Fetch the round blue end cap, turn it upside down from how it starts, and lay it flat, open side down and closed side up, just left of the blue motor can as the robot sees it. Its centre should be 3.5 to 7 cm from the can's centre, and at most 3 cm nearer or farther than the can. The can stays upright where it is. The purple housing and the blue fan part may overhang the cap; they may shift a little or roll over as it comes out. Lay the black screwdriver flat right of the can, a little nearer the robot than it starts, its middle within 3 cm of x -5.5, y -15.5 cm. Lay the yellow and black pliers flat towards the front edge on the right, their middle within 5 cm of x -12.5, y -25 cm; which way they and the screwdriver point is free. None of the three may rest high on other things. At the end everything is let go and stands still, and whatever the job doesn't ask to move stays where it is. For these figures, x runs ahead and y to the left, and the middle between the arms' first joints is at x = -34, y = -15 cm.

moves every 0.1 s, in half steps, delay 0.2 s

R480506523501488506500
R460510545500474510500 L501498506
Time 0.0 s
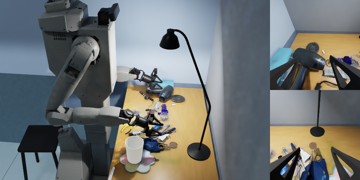C535 R543795567592537489488499401089e384782589 L554797690591540490490498401089e396782701

R431520569499460516489 L501498506
R417528579498454521489 L502498504
R409528588495448521486
R409526591493446522493
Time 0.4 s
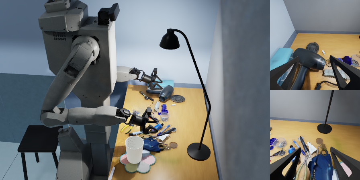C535 R534797577590543507508500400081e378778581 L554797690591540490490498401089e396782701

R406526591489444519489
R405526593486442520493
R405526593485444519489
R405526593485444519493e517462383
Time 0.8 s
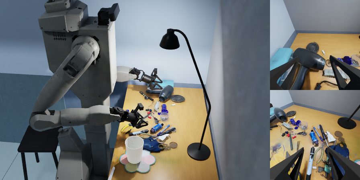C535 R517802596575555536542501409065e369769562 L554797690591540490490498401089e396782701

R417532579487448515500e531472398
R430540564485454511500e541482412
R464546531488470507500
R488550507493484503500
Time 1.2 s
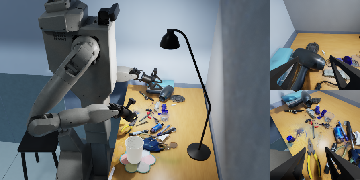C535 R500807615552566555571502430056e371763545 L554797690591540490490498401089e396782701

R503534495496494499500
R504512498
hold
R503498499
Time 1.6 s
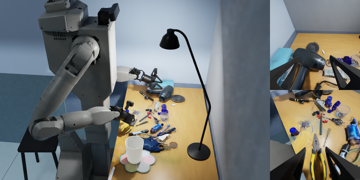C535 R496815617544570557578501438056e376763538 L554797690591540490490498401089e396782701

R501498498
hold
hold
hold
hold
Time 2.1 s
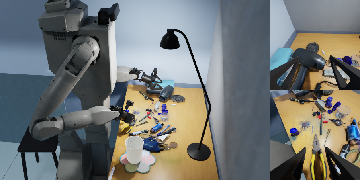C535 R496815617544569557579501438056e377763538 L554797690591540490490498401089e396782701

R504520501500494500495
R507538500500486500495
R508550496498488499500
R510548492497494498500
R504534498
R499524502
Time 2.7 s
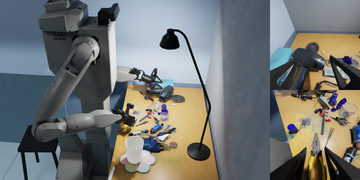C535 R498821617541569560583500444052e380764536 L554797690591540490490498401089e396782701

R500514500
R501512503
R500512500
R500510500
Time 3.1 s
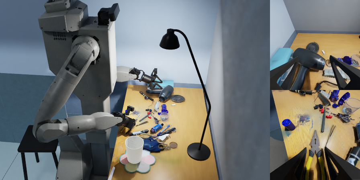C535 R498826617540569560583499445052e381765536 L554797690591540490490498401089e396782701

R503504499502500501490
R507502497500500500490
R506500499500500500481
R503500499500500500487
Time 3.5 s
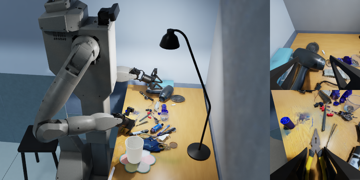C535 R498827617540570560583500445044e381765536 L554797690591540490490498401089e396782701

R503502499500502500490
R503502499500502500491
R503500499500500500491
hold
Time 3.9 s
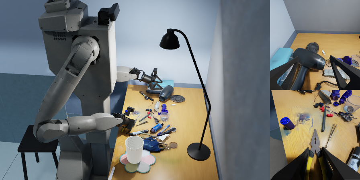C535 R498827617540569560584500445038e382765536 L554797690591540490490498401089e396782701

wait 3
R500478500
R500454500
R486440500502488501490
R471444500502474501490
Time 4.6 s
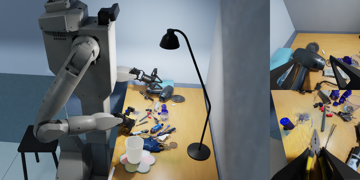C535 R498827617539570560583500445038e382766536 L554797690591540490490498401089e396782701

R450478492500456500490
R441502491501446498490
R456526490498458499490
R479540488497476501490
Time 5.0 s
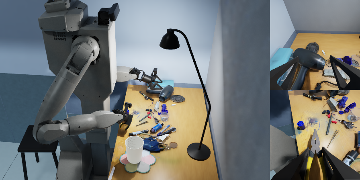C535 R491818617526569568593501463038e385760526 L554797690591540490490498401089e396782701

R497530498501490498490
R499516504
R499508504
R499506504
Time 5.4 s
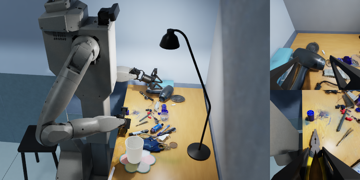C535 R487825615515570570598501478038e391758520 L554797690591540490490498401089e396782701

R499504504
R499504504
R501500506500500500515
R499496504500500500515
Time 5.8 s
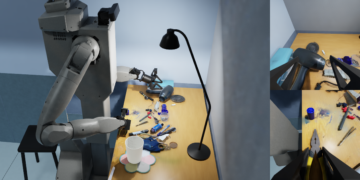C535 R487827615515570570598501478038e391758520 L554797690591540490490498401089e396782701

R499496504500500500512
R498498503
hold
hold
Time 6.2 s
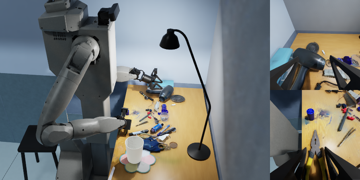C535 R487827615515569570598501478052e391758521 L554797690591540490490498401089e396782701

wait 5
R502476501
R505450503500504500500
R535436519501518498494
R558442532500530500494
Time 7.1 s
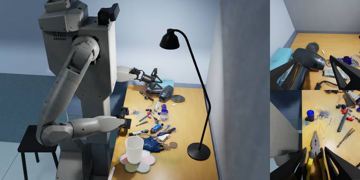C535 R488824616516570570597501477052e391759521 L554797690591540490490498401089e396782701

R575462549503536499489
R557474544506522499493
R570484543504526498500
R583492542500532500494
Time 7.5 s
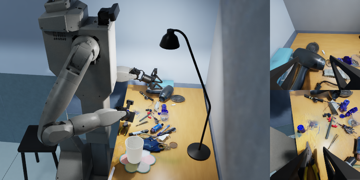C535 R497815622528570566592501460041e390765529 L554797690591540490490498401089e396782701

R603490555501540498494e529578624
R593492566504536498495e527572630
R587506554504534498500e524560628
R562528537503526499500e513540598
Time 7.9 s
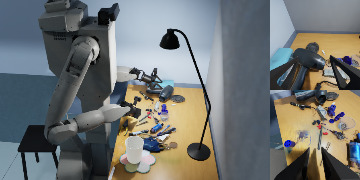C535 R511814629540570559582501443033e394776544 L554797690591540490490498401089e396782701

R536540525502518501500e503524570
R513528513502506501500
R503512499
R502502494
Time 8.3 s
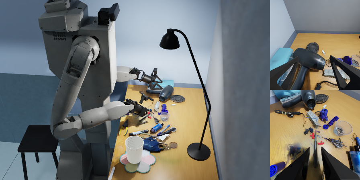C535 R521818636549569553573501432032e396783561 L554797690591540490490498401089e396782701

R502500497
hold
hold
R499512497
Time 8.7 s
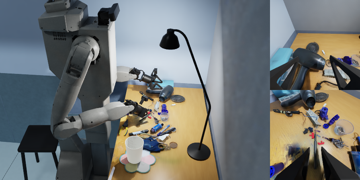C535 R521819636549569553573501432032e396783561 L554797690591540490490498401089e396782701

R498524496498500499500
R495534497
R495534497
R497528498
R498522499
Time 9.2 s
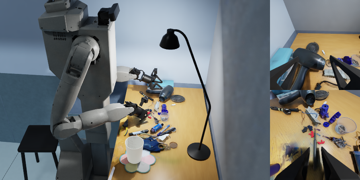C535 R521823635549569553573500432032e396783561 L554797690591540490490498401089e396782701

R500516500
R500512500e493502514
R500510500e493502514
R499508504
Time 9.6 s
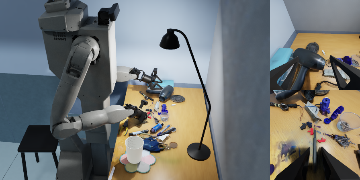C535 R521827635549569553573500432032e395783562 L554797690591540490490498401089e396782701

R498504503500500500473
R500504500500500500473
R500504500500500500485
hold
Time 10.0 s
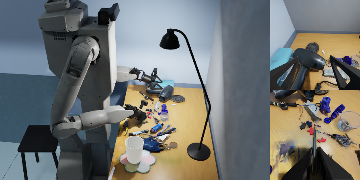C535 R521828635549569553573500432020e395783563 L554797690591540490490498401089e396782701

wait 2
R500478500
R498454499
R492436497500496500490
R488432497501492498490
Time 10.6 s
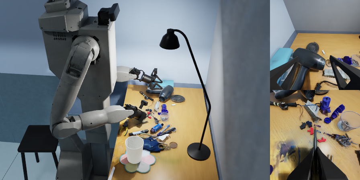C535 R521828635549569553573500432010e394783563 L554797690591540490490498401089e396782701

R456462482500476500490
R429484473499460502490
R425516468497456501490
R429534469497458501490e505460407
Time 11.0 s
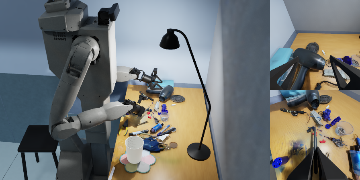C535 R516816634544569558579500439010e395781556 L554797690591540490490498401089e396782701

R457542481497474501490
R482546490499492502490
R495530504
R497516505
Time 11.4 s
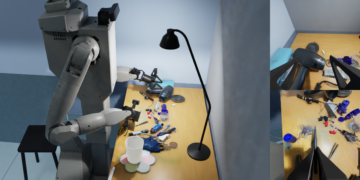C535 R505823629530570565591500458010e395775541 L554797690591540490490498401089e396782701

R499510504
R501508503
R501504503
R501502503
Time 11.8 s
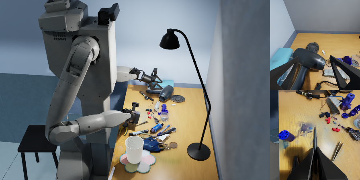C535 R505827629530570565591501458010e395775541 L554797690591540490490498401089e396782701

R501500503500500500516
R501500503500500500516
R501500503500500500514
hold
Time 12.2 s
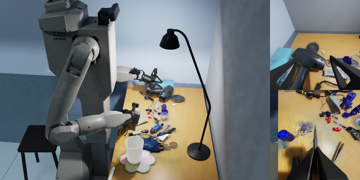C535 R505828629530570565591501458017e395775542 L554797690591540490490498401089e396782701

hold
R498500503
hold
hold
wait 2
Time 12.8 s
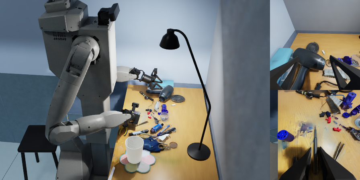C535 R505828630530570565591500458024e395775542 L554797690591540490490498401089e396782701

hold
R502474501496494502500
R503446502492488502500
R523434509482470502500
R544440503472456502500
R562456508462446503506e706510449
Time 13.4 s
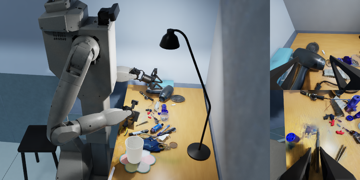C535 R503823632523572565593503464024e399775540 L554797690591540490490498401089e396782701

R575456515454436503506e746506459
R589464519447426500505e779498475
R602468524438416499500e809488491
R618470525430408493500e832474506
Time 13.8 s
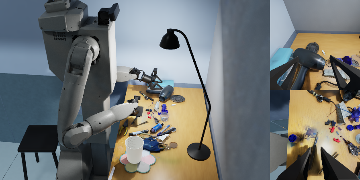C535 R506819634513578561598501479029e413777535 L554797690591540490490498401089e396782701

R632472527422398490500e854460524
R645472529415390483505e871442538
R657470532409382477505e886422552
R672470532403372468505e895400564
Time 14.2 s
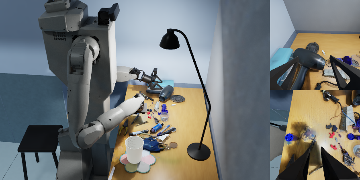C535 R511818638500585553600500500031e433778535 L554797690591540490490498401089e396782701

R683472530396366461500e900380574
R697474528391358450500e897362585
R709478527386352439500e892346593
R711494518387356438500e868344596
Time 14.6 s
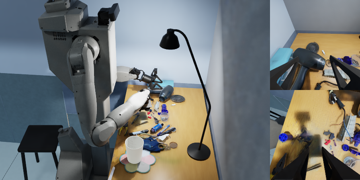C535 R517817643494590543598497521036e451777537 L554797690591540490490498401089e396782701

R713510510390360434500e844344599
R701510499396372439500e809354594
R688508490403384443500e773362587
R674502483412398447500e737374579
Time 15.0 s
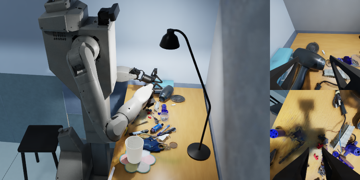C535 R523818648493595532590493542036e469773540 L554797690591540490490498401089e396782701

R657498479422414454500e702386570
R639492477433430459500e666400558
R618486476447446468500e631416546
R594484479459460475500e596434534
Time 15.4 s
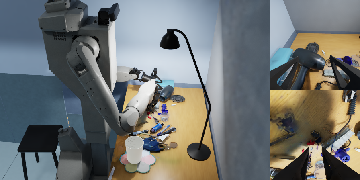C535 R532820650499599512575493566036e486766546 L554797690591540490490498401089e396782701

R568482486475476483500e563454521
R538482497491490492500
R512488503
R497502498
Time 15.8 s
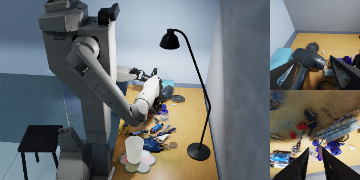C535 R545819648511599493560499580036e500757551 L554797690591540490490498401089e396782701

R495502497
hold
hold
hold
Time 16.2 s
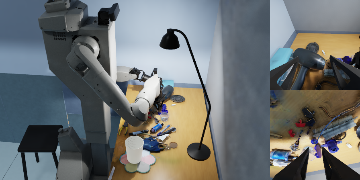C535 R546818648512599493559499581036e501756551 L554797690591540490490498401089e396782701

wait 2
R499516497
R499532494
R501540491
R498542492e504496501
R503532495e509492501
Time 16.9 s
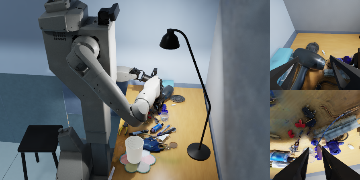C535 R546821647511599493559499581036e500757551 L554797690591540490490498401089e396782701

R505520496
R516506501
R510506500
R506508499
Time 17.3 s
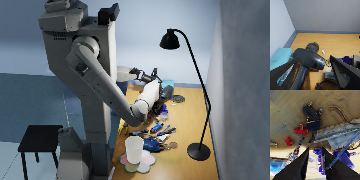C535 R544828646509599492558501581036e500757550 L554797690591540490490498401089e396782701

R504506501
R507504505498502499494
R508500506498502499494
R507498507499500497484
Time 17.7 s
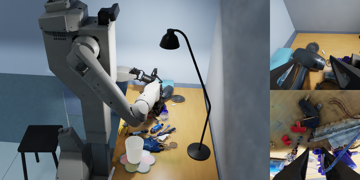C535 R545829645510599492559500581036e500757550 L554797690591540490490498401089e396782701

R504500505501500498488
R503502502501500498493
R502500501501500498493
R503500502500500500493
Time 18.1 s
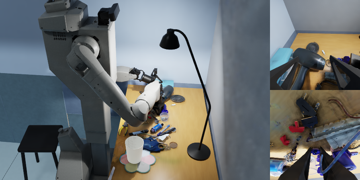C535 R546829646510599491559501581026e500757551 L554797690591540490490498401089e396782701

hold
hold
hold
hold
R496492499 L486490488494504498495
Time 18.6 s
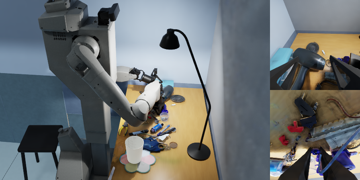C535 R546829646510599491559501581026e500757551 L554797690591540490490498401089e395782701

R491482499 L471480478488510499495
R486474503 L458472469475518498491
R489468502 L450478471468524497494
R494452498 L449484475467528499491e461474543
R497434498 L450484473467528499494e467476545
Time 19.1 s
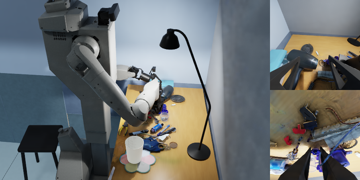C535 R544827647510599492559501581026e500757551 L551792685591536480483488402082e393780701

R499420502524504497490e501470450 L450478473466528496490
R501414503548508497490e469480418 L451478472466528496494
R493420486556510499490 L451480472465528498491
R487432477555510501490 L453482473465528498494
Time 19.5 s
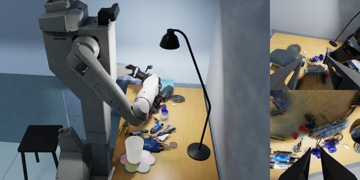C535 R542813650511599503559491580026e500754546 L542786678584523451461463416067e388776709

R467444485555508504490 L454486476467528499490
R461444490557506502490 L454488476467528499494
R464440492558506501490 L455484474467528499491
R465438491557506502490 L456484475467526499494e497496508
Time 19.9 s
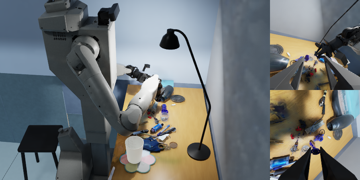C535 R542797648514590542564459565026e487753528 L533780671572504430444445438055e386775713

R460442487555506504490 L456482472465528498493e501500503
R456444490557506502490 L460482470464528500500
R451444491557506502490e396510461 L469480464464528500500
R448448491557506502490e397510466 L477474460465528498500
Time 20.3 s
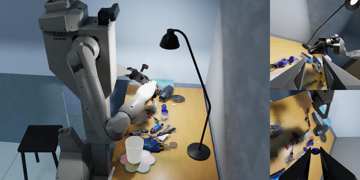C535 R537782648518564575566436539026e469755517 L525774666556484419432435466045e386774716

R446442494562508501490e399506470 L490468457465528495500
R440436495567506502490e403504475 L499468458465528495500
R442444492555504504490e419500481 L512476462478518497500
R451452491544504503490e434500487 L516480465489508498500
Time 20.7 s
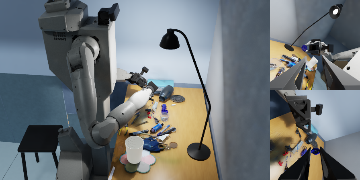C535 R531770648522531593566425509026e453756511 L519769658539461416427431498044e391777715

R469474496522502503490 L510488482
R486492500506500502490 L503496495
R500496500
R501496498
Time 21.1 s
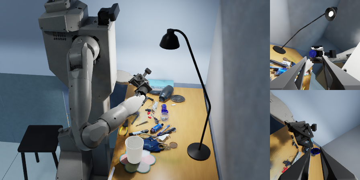C535 R522763647524508597568427489026e442756508 L521765652533454417426433508044e397781714

R500496500
R500496500
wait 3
L506500487
L512500472501502503500
L515492467
L518486471
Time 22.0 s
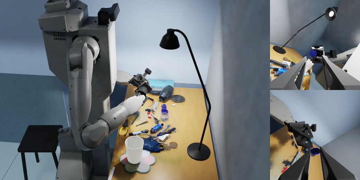C535 R523763647524508597567427489026e442756508 L522766651533454417427432508044e397781713

L513486477
L510488482
L505490489
L505490493
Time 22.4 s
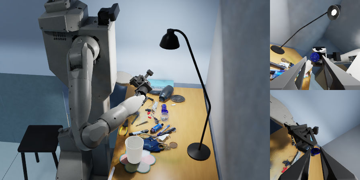C535 R523763647524508597567427489026e442756508 L524765646533455417428431509044e399782710

L504492498499500497475
L504494498498500499475
L503496499498500499487
L503498499501498498492
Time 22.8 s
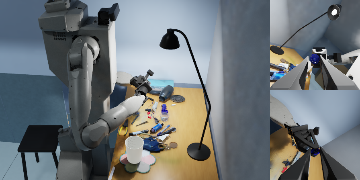C535 R523763646524508597567427489026e442756508 L524764645533454417428431509030e400783709

L503498499501500498492
L503498499500500500492
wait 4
R499500502500500500520
R499500502500500500520
R497500501500500500515 L501500498500500500493
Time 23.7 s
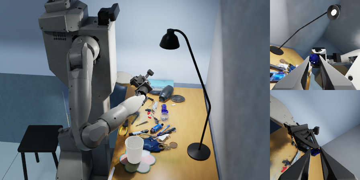C535 R523763646525508597567427488028e442756508 L525763644533454417428431510027e400783709

L497498501498500499493
R503504499 L497500501500500500493
R503502499
hold
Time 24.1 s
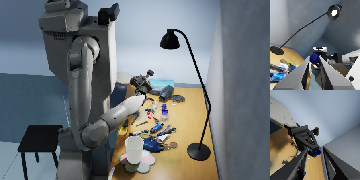C535 R523762647524507597567427488044e442755508 L525763644533454417428431509026e400783709

R497498479 L496506519503500499490
R491496460 L497510539506500499490
R486486442 L484532545528494502504
R485482434 L467558538553492504500
R485476444 L445572523560492507500
R487478455 L441574515560492507490
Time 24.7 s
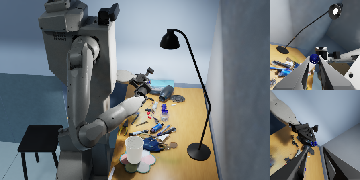C535 R521760640524507597567427488044e439750503 L525766650535464414427432498026e398781714

R492488476 L442570511559490506490
R497494491 L441568508557490505504
L443568509557490505500
L443570509558492508500
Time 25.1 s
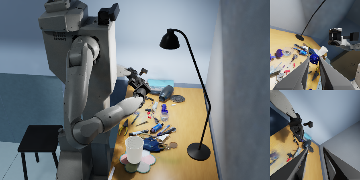C535 R520756632525508597567426489044e436741497 L516780654543504410430439464026e387772725

L442568511558492508490
L442566511559490506490
L443568509557490505504
L446568509556490507500
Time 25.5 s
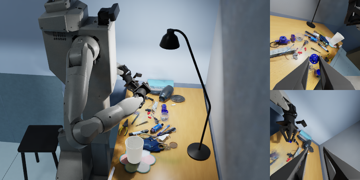C535 R520756632525508597567427489044e436741497 L508794656549541424436458436026e377763730

L454572510558490508500
L462572510557490505490
L474574506541492504490e502504497
L483578503527494504504e510510500
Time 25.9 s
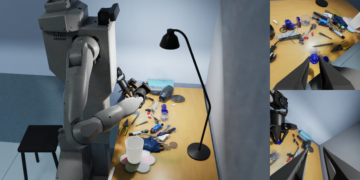C535 R520756632525508597567427489044e436741497 L499808658553570451442487420026e372759730

L491576503512498503500
L503560507506500499500
L504538505501500498490
L502526504
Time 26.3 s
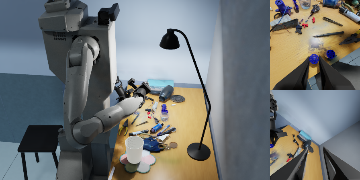C535 R520756632525508597567427489044e436741497 L494822657552577464445499417026e372759728

L503516502500500500504e515506517
L504512501e517506521
L503512502
L503510502503500499490
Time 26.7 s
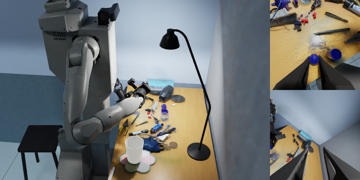C535 R520756632525507597567427489044e436741497 L495826658553577465445499416026e373760729

L502506501
L503502499500500500504e507502507
L503502502e508502510
L503502502
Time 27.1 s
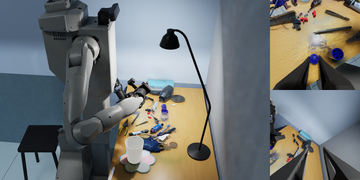C535 R520756632525507597567427489044e436741497 L495827658552578465444500417026e375760731

L502504504501500498490
hold
L500502500500500500504
hold
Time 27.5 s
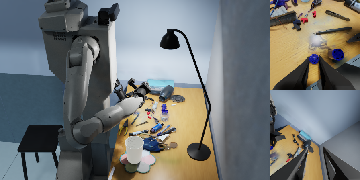C535 R520756632525507597567427489044e436741497 L495828658553577465445500417026e375761732

L502500501500500500490
hold
L500500500500500500504
L500500500500500500518
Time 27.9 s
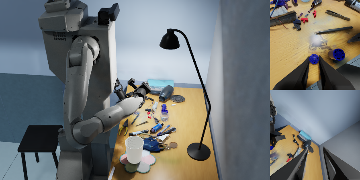C535 R520756632525507597567427489044e436741497 L495828658553577465445500417026e375761732

L500500500500500500518
L500500500500500500513
hold
hold
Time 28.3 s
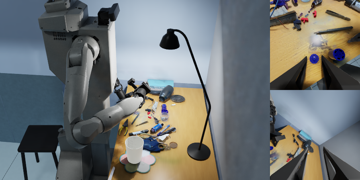C535 R520756632525507597567427489044e436741497 L495828659553577465445500417042e376761732

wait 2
L500480500
L502462501
L510438510498494496500
L518430517496488492500e487484508
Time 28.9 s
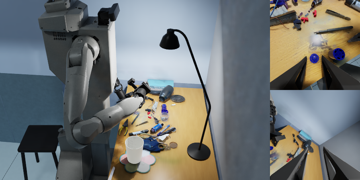C535 R520756632525507597567427489044e436741497 L495826659553578465445501417043e375761732

L521440529493482488500e481482504
L520452528491482489500
L517464528492484490500
L516472526494484491500
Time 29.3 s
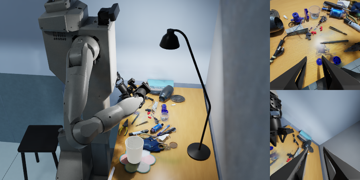C535 R520756632525507597567427489044e436741497 L501813662561572468452501412043e374759732

L505484511495490497500
L494496501e497494508
L491500499e500494514
L493500500
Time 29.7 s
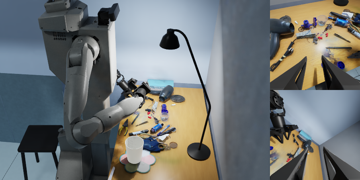C535 R520756632525507597567427489044e436741497 L505809666568568471460501408043e372758730

L494500501
L494500501
L496500499
L496500499
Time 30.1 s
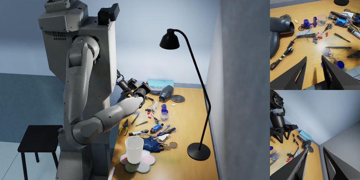C535 R520756632525507597567427489044e436741497 L505809666567568471460500408043e372758731

hold
hold
hold
hold
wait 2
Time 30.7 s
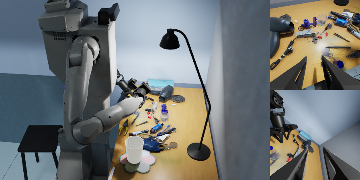C535 R520756632525507597567427489044e436741497 L504809666567568471460500408043e372757731

hold
hold
hold
hold
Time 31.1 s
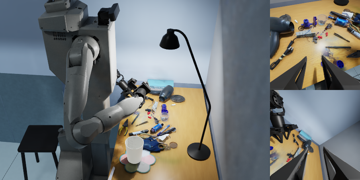C535 R520756632525507597567427489044e436741497 L504809666567568471460500408043e372757731

hold
hold
hold
hold
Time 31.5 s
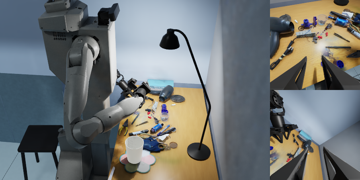C535 R520756632525507597567427489044e436741497 L504809666567568471460500408043e372757731

hold
hold
hold
hold
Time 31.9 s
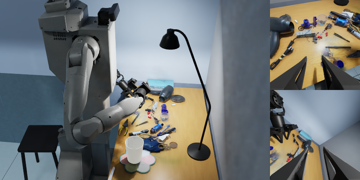C535 R520756632525507597567427489044e436741497 L504809666567568471460500408043e372757731

done
